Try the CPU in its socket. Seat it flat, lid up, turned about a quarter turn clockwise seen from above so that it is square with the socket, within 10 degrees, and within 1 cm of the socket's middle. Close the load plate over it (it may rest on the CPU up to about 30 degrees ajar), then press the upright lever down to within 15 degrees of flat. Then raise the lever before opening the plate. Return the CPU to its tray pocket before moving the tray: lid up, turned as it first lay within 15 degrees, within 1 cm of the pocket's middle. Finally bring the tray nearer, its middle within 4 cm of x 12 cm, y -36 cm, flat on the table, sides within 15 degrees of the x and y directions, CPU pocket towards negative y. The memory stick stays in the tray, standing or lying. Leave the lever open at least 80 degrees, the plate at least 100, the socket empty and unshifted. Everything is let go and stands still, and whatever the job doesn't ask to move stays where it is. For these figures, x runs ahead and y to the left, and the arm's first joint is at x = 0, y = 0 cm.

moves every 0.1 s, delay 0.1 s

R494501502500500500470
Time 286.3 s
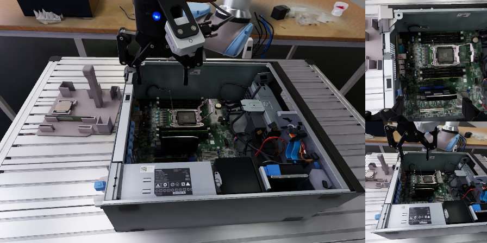C550 R495570333504600504600496499087

R488501505500500500470
R470503512500500500470
R454505518
R435507526499500501478
R420508532499499502493
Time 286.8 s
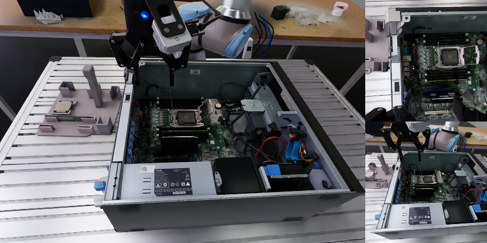C550 R487571336504600504600496499057

R410509536
R405510538498499502500
R402510540
R401511540
R400511541499500501500
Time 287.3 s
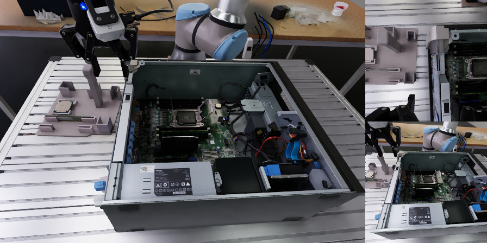C550 R459574346503600502600497500058

R399511541499500502500
R399512541
R400515540498499502500
R408528537
R417541534
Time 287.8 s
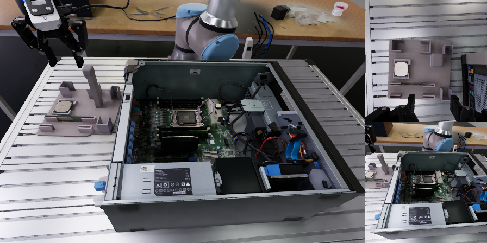C550 R429578358501600501600499501058

R436554527
R453564520
R471559513
R484551508
R492535505
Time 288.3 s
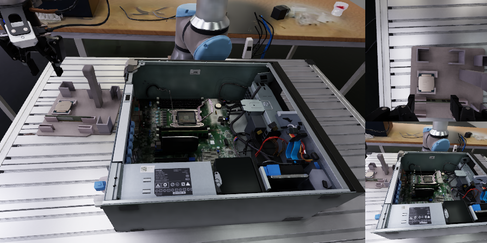C550 R413594365501600500600499501058

R496522503
R499512502
R499506501
R500502500
hold
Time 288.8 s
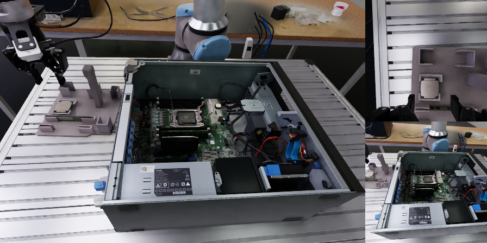C550 R412600365501600500600499501058

hold
R500498500
R500498500
R500498500
R500498499
R499498499
hold
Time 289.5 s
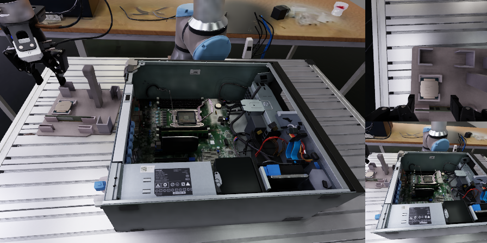C550 R412600365501600500600499501058

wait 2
R501507500
R501514500
R501534500500499501500
R501552500
R501558500
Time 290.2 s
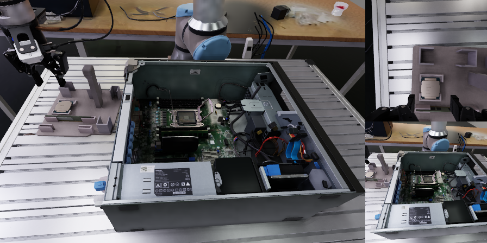C550 R412604365500600500600500502058

R501559500500498500500
R502549501
R502540501
R502531501
R502525501
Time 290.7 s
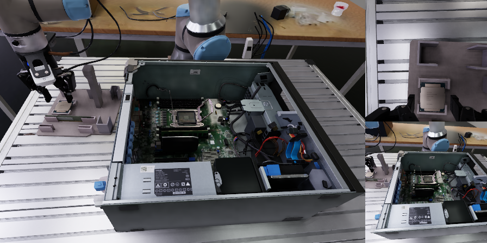C550 R412618365500600500600500503058

R502518501
R501512501
R501508501
R501505501
R501504501
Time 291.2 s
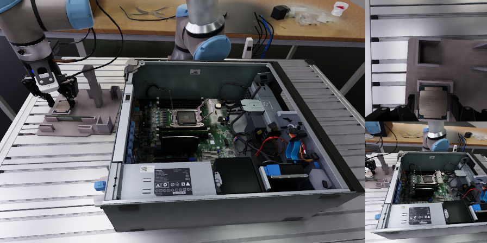C550 R412622365500600500600500503058

R502503501
R501502501
R501502500
hold
hold
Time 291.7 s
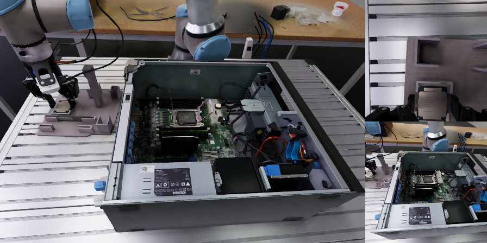C550 R412623365500600500600500503058

hold
R500499500500500500462
R500499500500500500462
R500499500500500500462
hold
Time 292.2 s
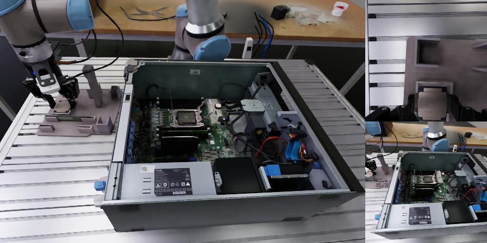C550 R412623365500600500600500503050

R500499500500500500469
R500499500500500500476
R500493500500500500476
R499487499500500500476
R499471499
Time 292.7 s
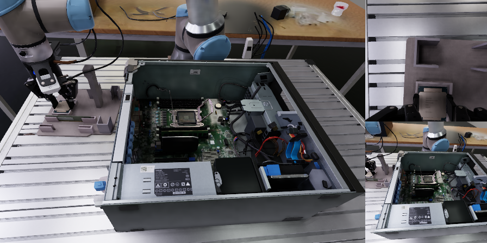C550 R413622365500600500600500503044

R499456499
R499435500
R499417500
R504406500
R508399499
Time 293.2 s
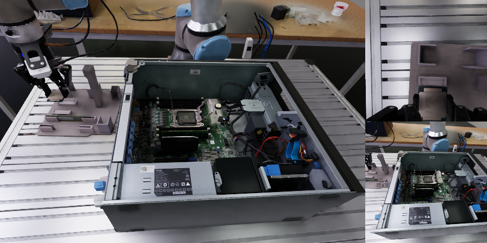C550 R412608365500600500600500503044

R517410499
R525422498
R528443498500505501490
R529459497500510501490
R540471496500521501490
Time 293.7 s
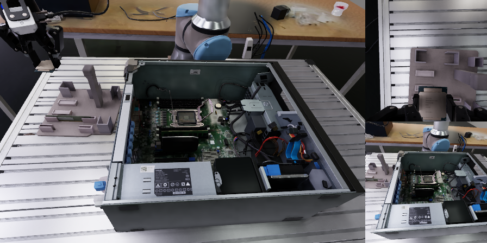C550 R417583364500600500600500502044

R551478496500531500490
R571486494500539500490
R587492493500544500490
R598496492500547500490
R605499492500548500490
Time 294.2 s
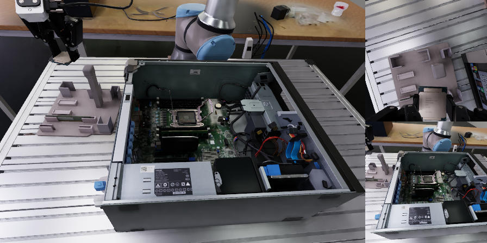C550 R438576362500600500594500466044

R608500493500548500490
R610501493500548500490
R610501493500549500490
R611502493500549500490
R609502493500549499490
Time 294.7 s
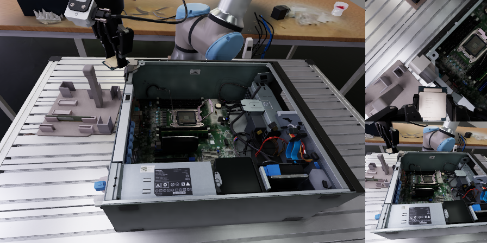C550 R470576360500600500565500424044

R608503493500549499490
R594507494500548499490
R581511495500546500490
R562515497500536500490
R547517498500526500490
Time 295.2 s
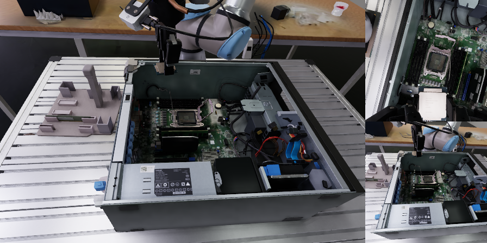C550 R499577357500600500521500402044

R540531498500516500490
R537545497500509500490
R529567498500505500490
R522584498
R514591500
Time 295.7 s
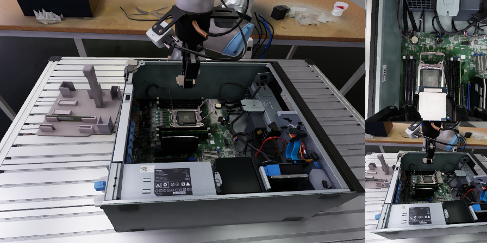C550 R509588357500600500507500400044

R508592501
R505577502
R503561502
R502540502
R501524501
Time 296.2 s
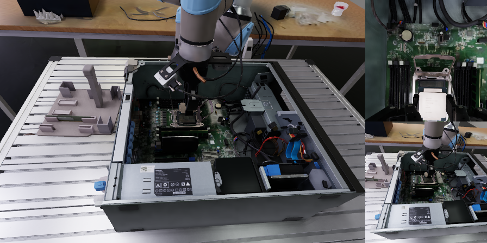C550 R512613356500600500506500400044

R501513501
R501506501
R501503500
R500502500
hold
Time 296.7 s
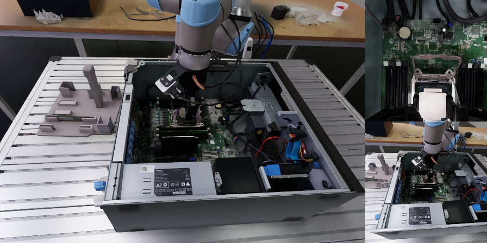C550 R512616357500600500506500400044

R500504499
R501506499
R501507499
R501507499
R500506499
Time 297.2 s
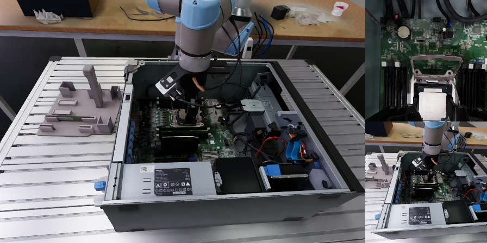C550 R512618356500600500506500400044

R500506499
R500504499
R500502500
hold
hold
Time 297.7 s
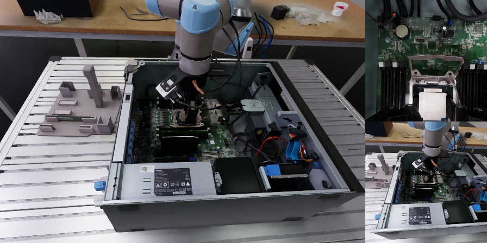C550 R512619356500600500506500400044

R500500500500499500514
R500500500500499500510
R500500500500499500510
R500500500500500500510
R500500500500500500510
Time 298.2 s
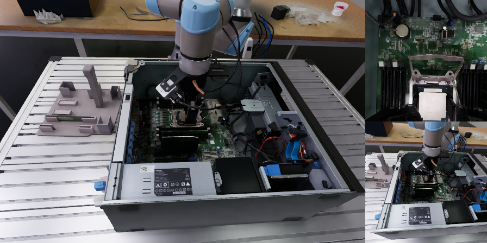C550 R512619356500600500507500400056

hold
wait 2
R501492500
R503485500
R515475501500500500514
R527468501500500500514
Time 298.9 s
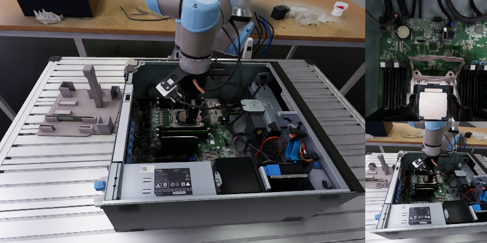C550 R513618356500600500507500400054

R541472503500500500514
R552478504500500500514
R550487504500500500508
R545494504
R532498502
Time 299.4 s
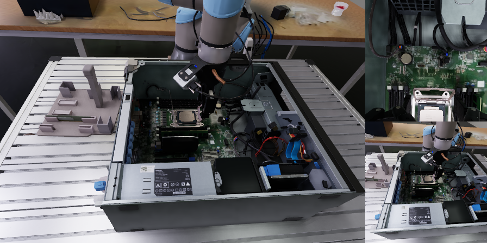C550 R526611357500600501507501400068

R520499501
R511500500
R505500499
R502500499
hold
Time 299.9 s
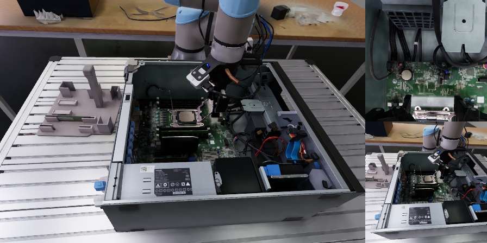C550 R531611358500600501507501400068

hold
R499499499500500500462
R499499500500500500462
R498499500500500500462
R498499500
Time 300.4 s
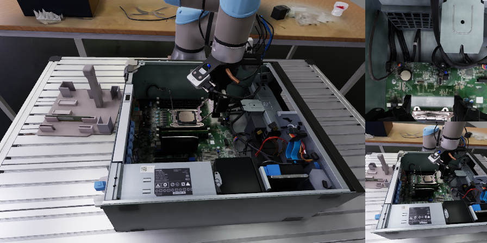C550 R531611358500600500507500400060

R496497500500500500469
R494496500500500500471
R489493499500500500471
R484492499500500500471
R481492498
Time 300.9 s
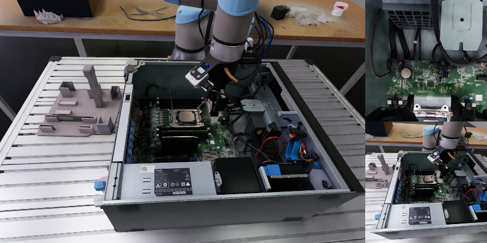C550 R529610357500600501507500400060

R478492498
R476494498
R475496498
R475499497
R475501497
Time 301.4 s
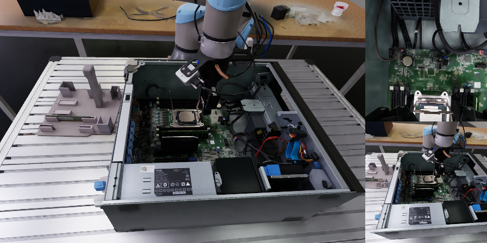C550 R523608357501600501507501400060

R475504497
R475506498
R476509498
R477511498
R479513498
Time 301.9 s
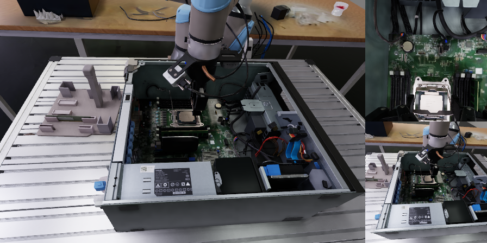C550 R515610357501600501507501400060

R480515498
R482518498
R484519498
R487518498
R490516499
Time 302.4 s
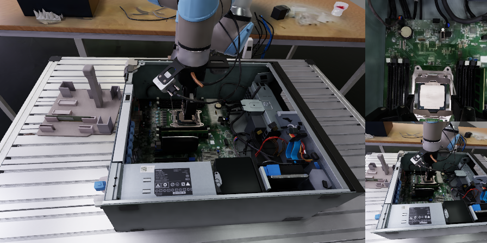C550 R510615356501600501507501400060

R494511499
R496507499
R497504499
R498502499
hold
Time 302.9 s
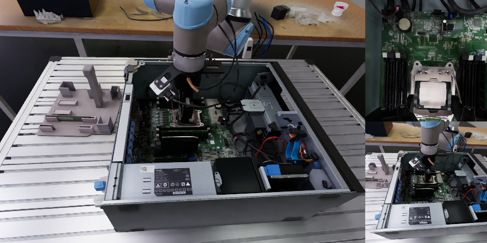C550 R509617356501600501507501400060

R499500499499500501514
R499500499499500501505
R499500499499500501505
R499499499499500500505
R500493499500500501505
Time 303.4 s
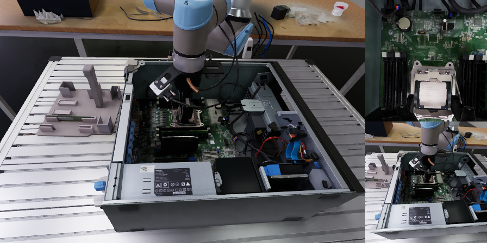C550 R508618356500600500507500400065

R501487501500500501495
R501468501500500503500
R501450500500500505500
R498439500500500507500
R496434500499500508500
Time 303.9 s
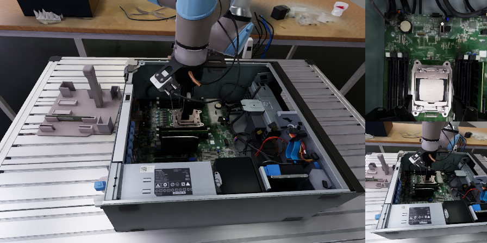C550 R508611356498600500507500400064

R482445501499500510490
R469457501499500512490
R457474501499500514490
R449487501499500515490
R456503501499500512494
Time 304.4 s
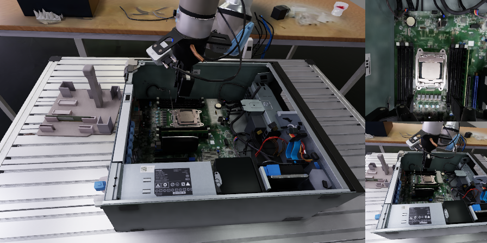C550 R501596356485599499507500400054

R465515501499500509500
R480524502500500505500
R491527501
R497521501
R500515501
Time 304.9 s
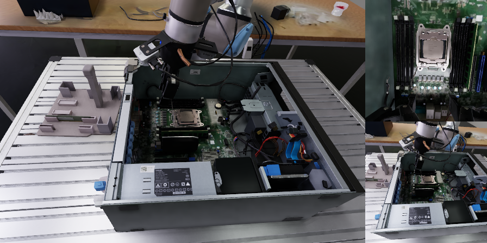C550 R493600356478598498507500400055

R501509501
R501505501
R501503501
R500502501
hold
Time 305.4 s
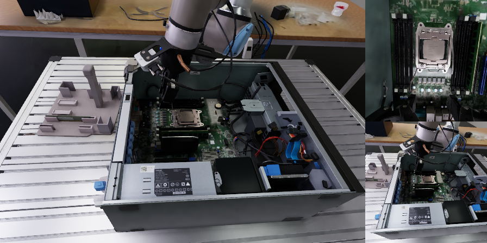C550 R493602356478597498507500400055

R507500501
R513499502500501499500
R525500502500501497500
R533500503501501495500
R539505503501500490500
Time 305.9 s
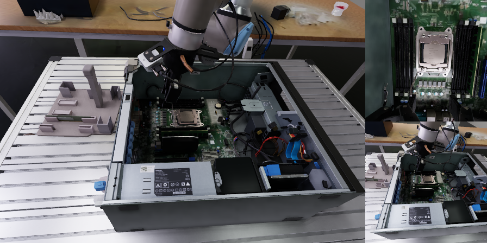C550 R497603356479598499507500400055

R542509503501500486500
R541514502501500483500
R539519502501500481500
R536526502501500485500
R532531503501500489500
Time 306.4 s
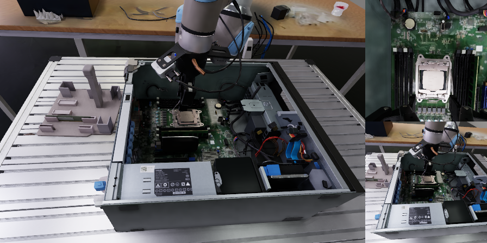C550 R509607357495600500507500400055

R525530502500500494500
R520528501500500497500
R514523501
R510519501
R506513500
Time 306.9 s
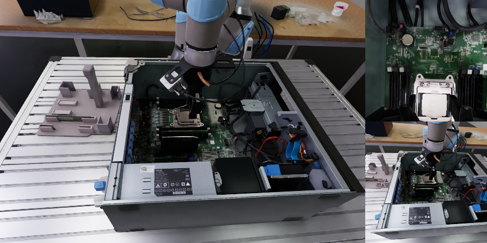C550 R515615358500600500507500400055

R503508500
R502504500
hold
hold
hold
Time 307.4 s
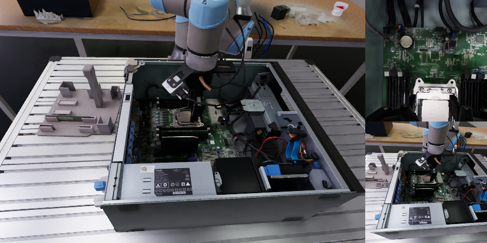C550 R516617358500600500507500400055

hold
R503494499
R506488500
R512486500500500504500
R516487499499500509500
R523492499499500518500
R528497499498500525500
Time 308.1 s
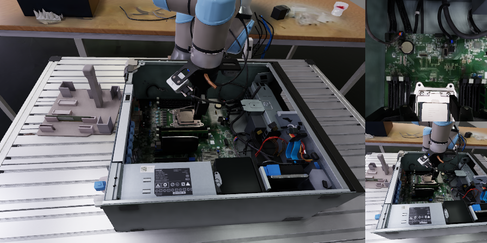C550 R519615358497600501507501400055

R522504498498500522500
R515510498498500517500
R506514498498500510500
R499517498498500506500
R497515499499500503500
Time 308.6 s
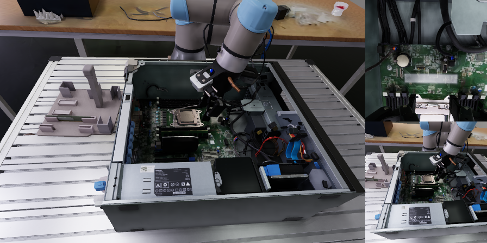C550 R524617358478598499507501400055

R497510500
R498506500
R499503500
hold
hold
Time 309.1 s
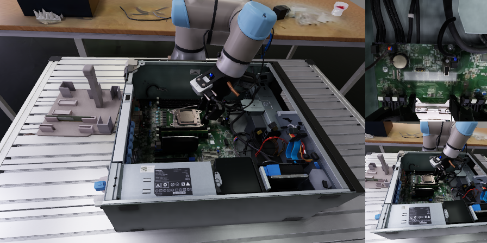C550 R524620357476597498507500400055

R497499500
R494498500
R490492500
R487486499
R482477500
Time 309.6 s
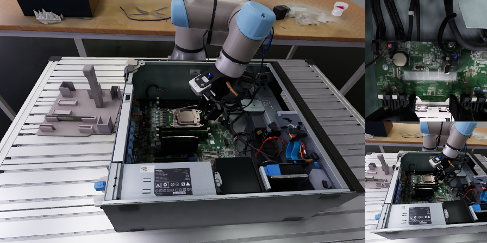C550 R522619358476597499507500400055

R477470500
R471465499
R465464499
R460467498
R456471497
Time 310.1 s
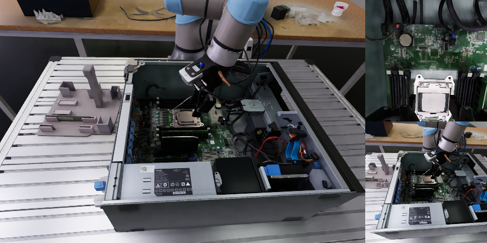C550 R515611357476597499507500400055

R459478497
R463484497
R474490498
R483494498
R491496499
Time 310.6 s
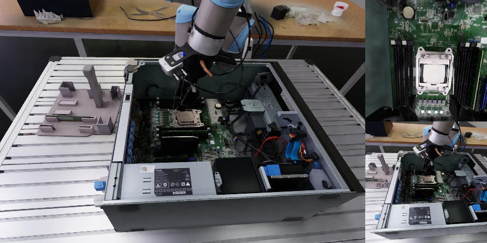C550 R504605357476597499507500400055

R495498499
R497498499
R498498499
R499498499
hold
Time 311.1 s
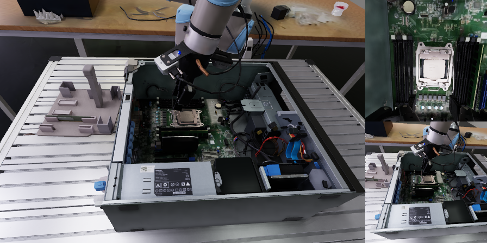C550 R502605357476597499507500400055

hold
hold
R504504500501500496513
R508508499501500492513
R512516499501500486513
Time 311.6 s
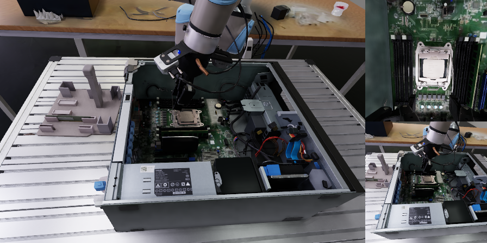C550 R503604356477597499507500400055

R515523498502500482513
R513532499501500481508
R510539500501500482500
R507538501501500486500
R504535501501500490500
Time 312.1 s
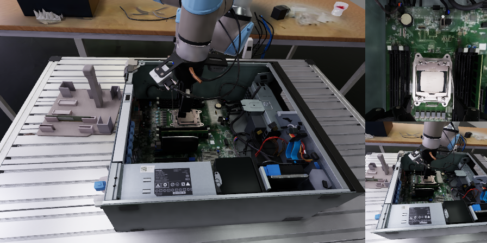C550 R506613356495600500507500400068

R503529501501500494500
R502524501501500497500
R501517501
R501511501
R501507501
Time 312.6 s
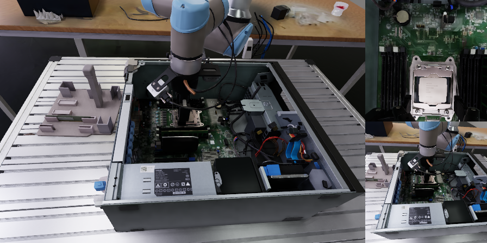C550 R507620356500600500507500400068

R501504501
R501503501
R501502501
R501502501
hold
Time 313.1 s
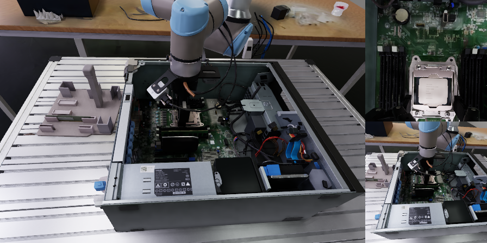C550 R507621356500600501507501400068

hold
R500500500500500500462
R500499500500500500462
R499499500500500500462
hold
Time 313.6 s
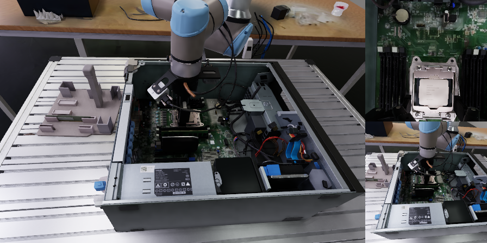C550 R507621356500600501507501400060

R500496500499500500470
R500494500500500500471
R501489500500500500471
R502484500
R504481500
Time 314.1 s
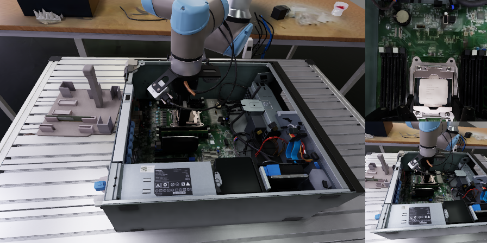C550 R507620356500600500507500400060

R506479501
R509479501
R510479501
R513480501
R514481501
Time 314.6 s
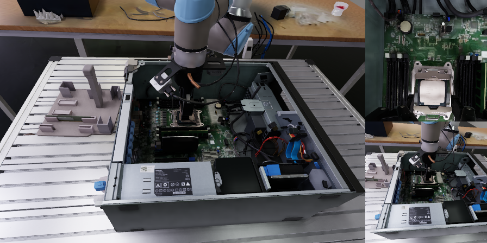C550 R509613356500600500507500400060

R516483501
R518484501
R519486501
R520488501
R521490501
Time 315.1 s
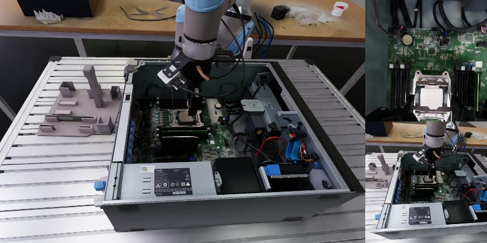C550 R515608356500600501507501400060

R522492501
R523495501
R523497501
R524499501
R524501502
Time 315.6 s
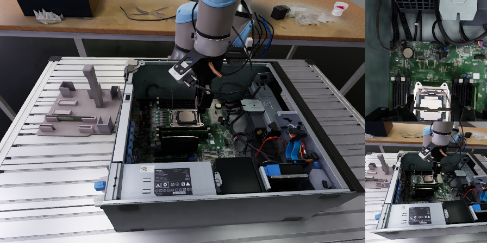C550 R521607357500600501507501400060

R524504502
R523506501
R520507501
R517507501
R512505501
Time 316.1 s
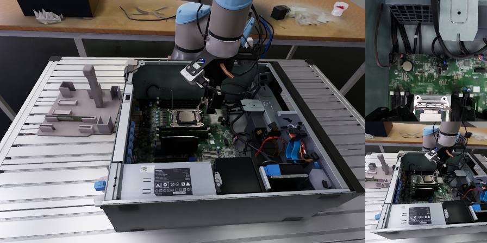C550 R528608357500600501507501400059

R507503500
R504502500
R503501500
R502501500
hold
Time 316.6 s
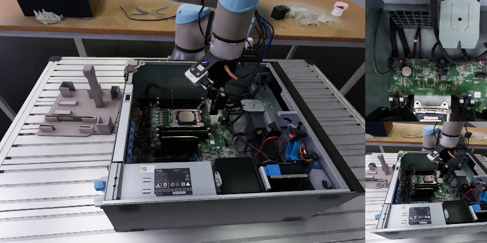C550 R529609357500600501507501400059

hold
R501501500500500499514
R502501500500500499509
R502501500500500499509
R501500500500500500509
R494500499500500500509
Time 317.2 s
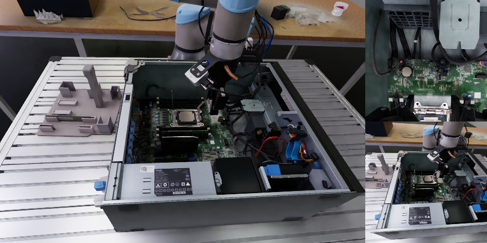C550 R530609357500600501507501400071

R485500499
R467502498
R451504497
R448515497500500500486
R450525496499500500486
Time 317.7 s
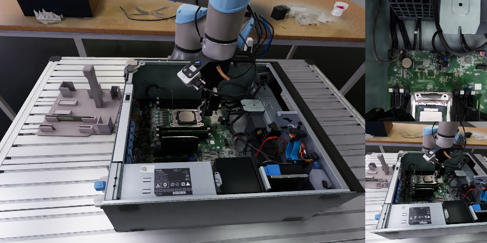C550 R521609357500600501507501400068

R462529497499500500486
R474529498
R484525499500500500491
R492521500
R496515500
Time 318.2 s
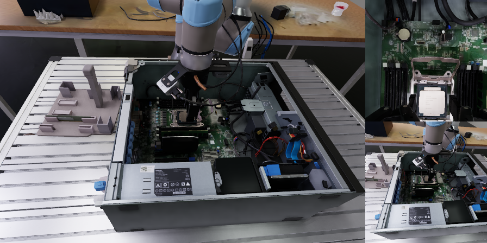C550 R512617356500600500507500400054

R498509500
R499505500
R499503500
hold
hold
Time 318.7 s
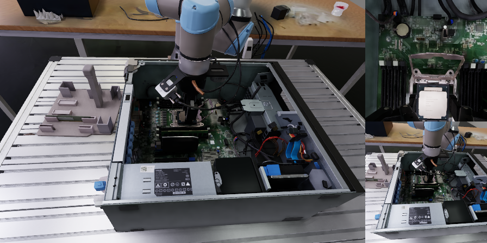C550 R512619356500600500507500400054

hold
R500500500500500500466
R500500500500500500466
R500500500500500500466
hold
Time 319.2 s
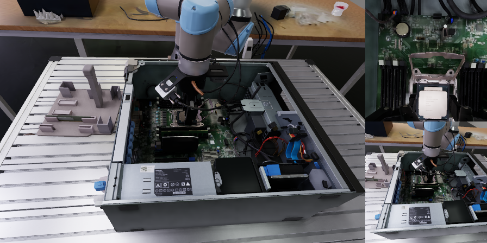C550 R512620356500600500507500400046

R500500500500500500473
R500500500500500500476
R500500500500500500476
R500495500500500500476
R500491500
R500476500
R500463500
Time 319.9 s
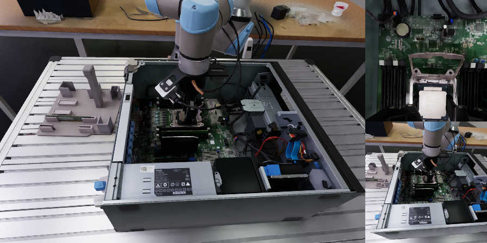C550 R512619357500600501507501400044

R500439499
R500420499
R495406500
R489398501
R481411502
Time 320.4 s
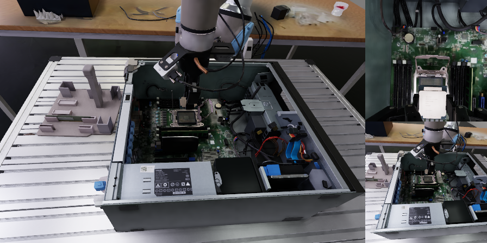C550 R511601356500600501507501400044

R474426503
R470446504499492500490
R467461504499485500490
R451472505500473500490
R436480505500463500490
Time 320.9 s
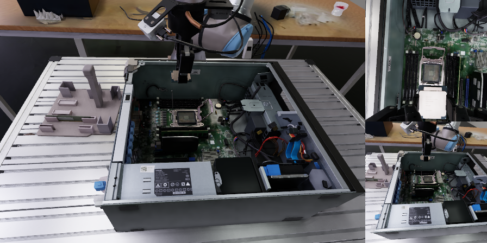C550 R503580357500600500512500401044

R417486507500457500490
R403492508500453500490
R393495510500451500490
R388497510500450500490
R385498511500450500490
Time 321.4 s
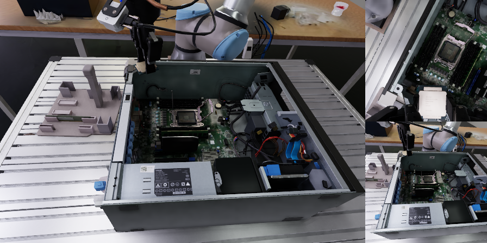C550 R476576359500600501558500418044

R383499511500450500490
R383499511500450500490
R382499511499450500490
R392502511499449500490
R402505510499448500490
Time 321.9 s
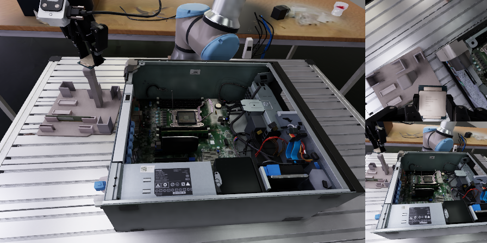C550 R441576362500600500591500459044

R423507508500456500490
R442509506500463500490
R451519504500475500490
R454529504500485500490
R461547503500492500490
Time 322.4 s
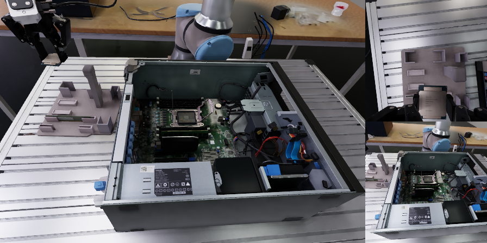C550 R421580364501600500600499497044

R466562503500496501490
R477560502
R486554501
R493538501
R497523500
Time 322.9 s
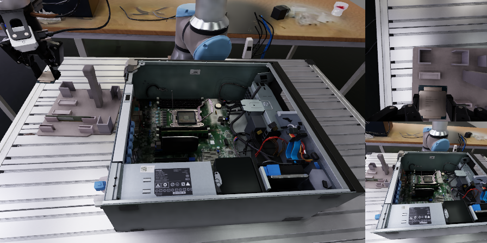C550 R413596365500600500600500501044

R499513500
R499506500
R500503500
hold
hold
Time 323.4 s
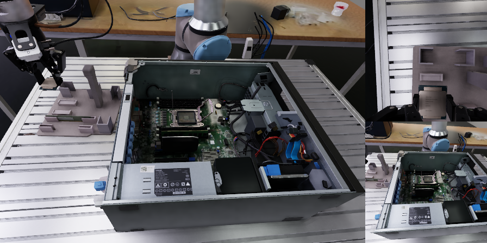C550 R412599365500600500600500501044

hold
R500506500
R500512500
R500529500
R500545501
R501552501
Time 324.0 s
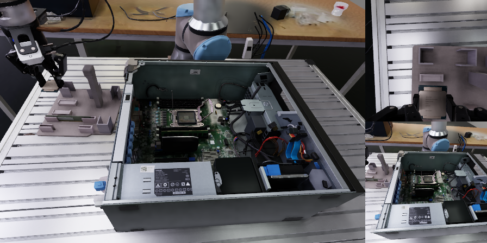C550 R412604365500600500600500501044

R501554501
R501545501
R501536500
R501527500
R500522500
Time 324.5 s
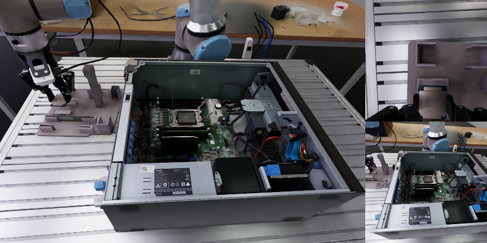C550 R412618365500600500600500501044

R500515500
R500509500
R500505500
R500502500
hold
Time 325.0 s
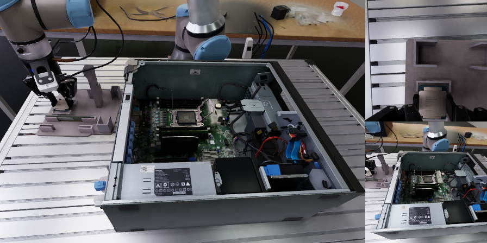C550 R413621365500600500600500501044

R500501499
R500502499
R500502499
R500502499
R500502499500500499514
R500501499500499499510
R500501499500499499510
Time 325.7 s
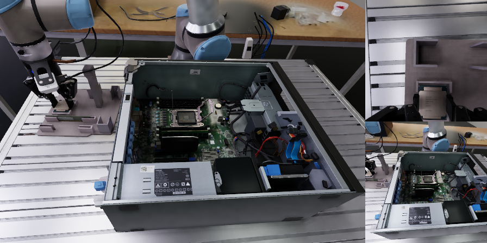C550 R413622365500600500600500501044

R500500499500499500510
R500500499500500500510
hold
hold
hold
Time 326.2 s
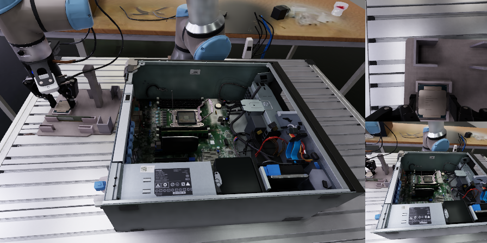C550 R413622365500600500600500501054

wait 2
R500494501
R500488501
R500470501
R499454500
R499434500
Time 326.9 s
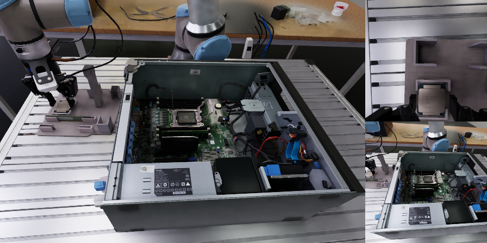C550 R413620365500600500600500501054

R500418501
R502412501
R504410502
R511423503501500500500
R517436505503500500500
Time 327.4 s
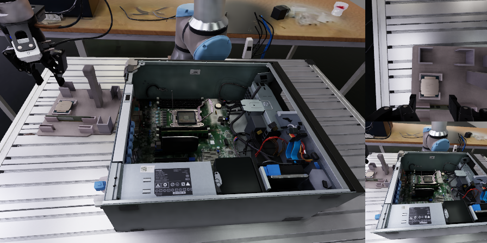C550 R413594365500600500600500501054

R535455509510500500500
R551470512515499500500
R563483514519499501500
R569492516521499501500
R561498514518499501500
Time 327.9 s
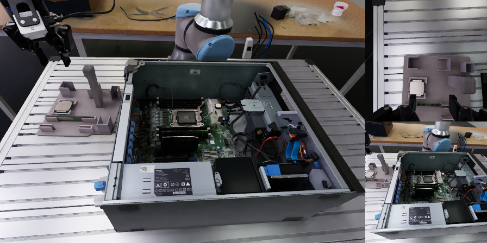C550 R426583367500599513600500501054

R550500512515499500500
R533501508510500500500
R520501506506500500500
R511501503503500500500
R506500502
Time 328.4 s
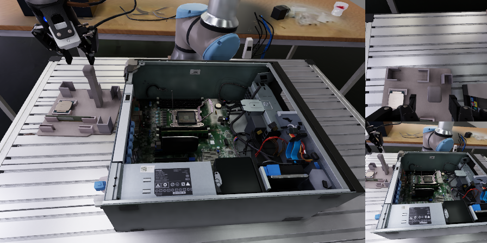C550 R437583370500597525600500501054

R503500501
R502500501
hold
R501505502
R500511503
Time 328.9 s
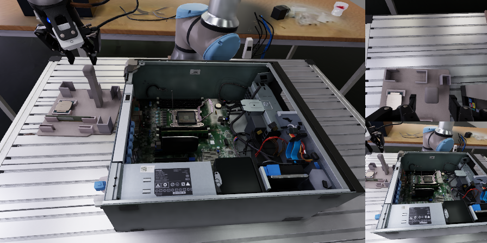C550 R438584370500597526600500501054

R500522506
R499533508
R499534509
R499533508
R499523506
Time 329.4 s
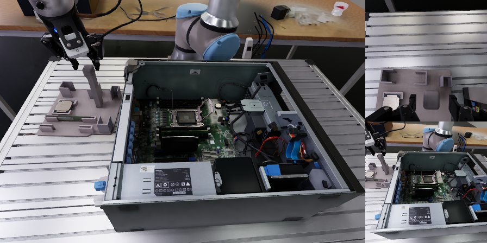C550 R439591372500597526600500502054

R499515504
R498509502
R498505501
R498503500
hold
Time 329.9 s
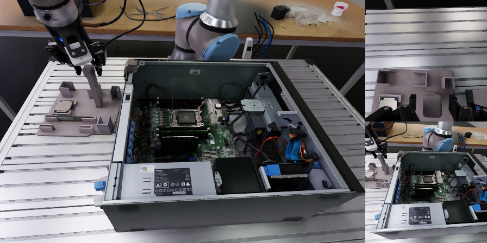C550 R438595373500597526600500502054

hold
hold
hold
R500499500500500500460
R500499500500500500460
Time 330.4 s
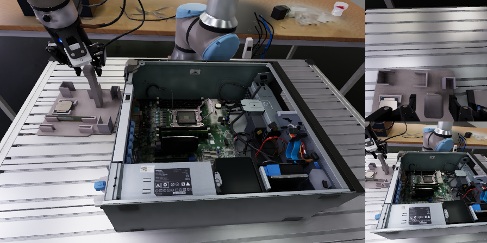C550 R438595373500597526600500502054

R500499500500500500460
hold
R500499500500500500460
R500499500500500500469
R500495500500500500473
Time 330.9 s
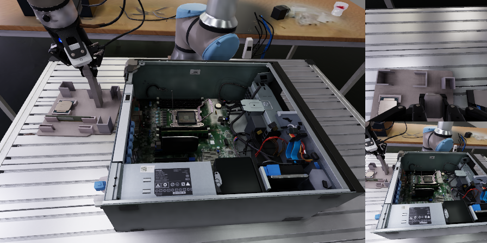C550 R438595373500597526600499502026

R500491500500500500473
R499487505500500500473
R499485510
R499488524500499500490
R498492536500498501490
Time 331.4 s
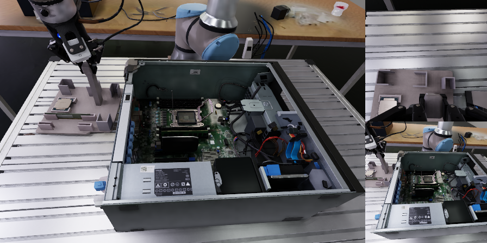C550 R438592375500597526600499502026

R498496553500497501490
R498499566500496500490
R498500572500495500490
R498501574500495500490
R498502564500496500490
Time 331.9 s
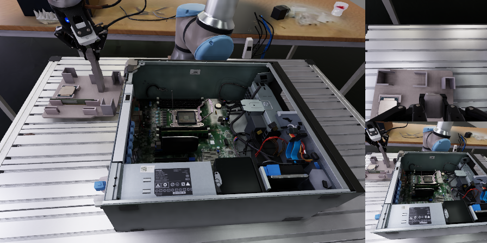C550 R437590392499597526600500505026

R499503555500496500490
R499507539
R500512527
R500513516
R500513509
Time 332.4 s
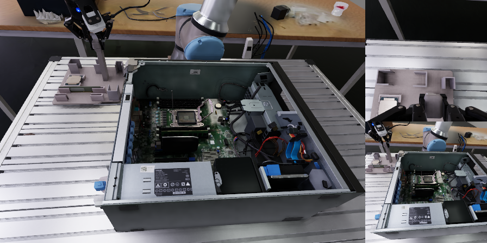C550 R437592405498597526600500509026

R500509505
R501507502
R501504501
R501503501
R501502501
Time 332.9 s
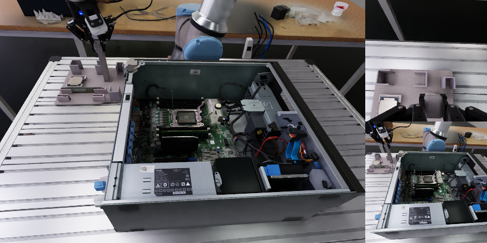C550 R437594406498597525600500509026

hold
hold
R500501500500500500540
R500501500500500500540
R500500500500500500540
R500500500500500500540
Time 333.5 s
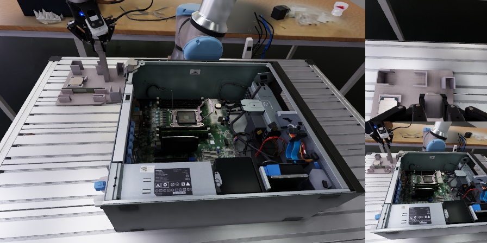C550 R437595407498597526600500509027

R500494498500500500540
R500488497500500500527
R501472492500500500512
R500456487
R501444484
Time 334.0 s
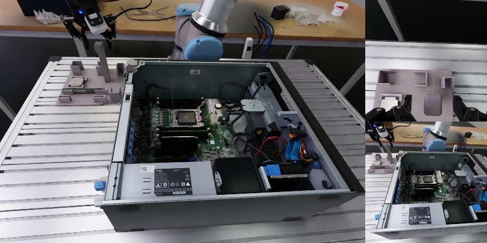C550 R437591406498597526600499509068

R501436482
R502443484
R502452487
R502468491
R501480494
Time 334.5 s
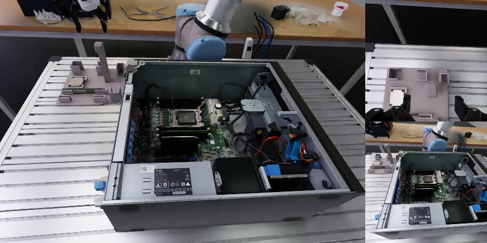C550 R437575401498597526600500509070

R501489496
R500494497
R500497498
R500498499
hold
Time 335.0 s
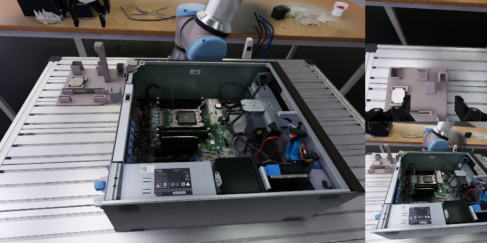C550 R437572400498597526600500509070

hold
hold
hold
hold
hold
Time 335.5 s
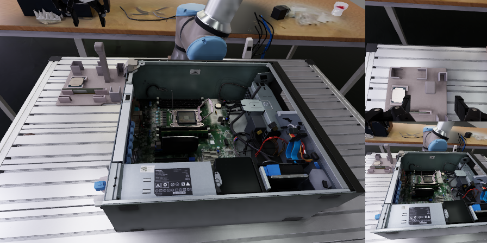C550 R437572400498597526600500509070

hold
hold
hold
hold
hold
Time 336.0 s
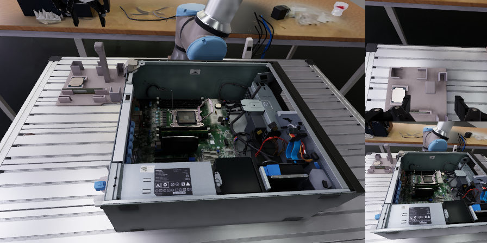C550 R437572400498597526600500509070

hold
hold
hold
hold
hold
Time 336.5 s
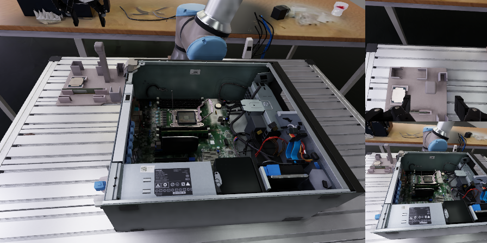C550 R437572400498597526600500509070

done
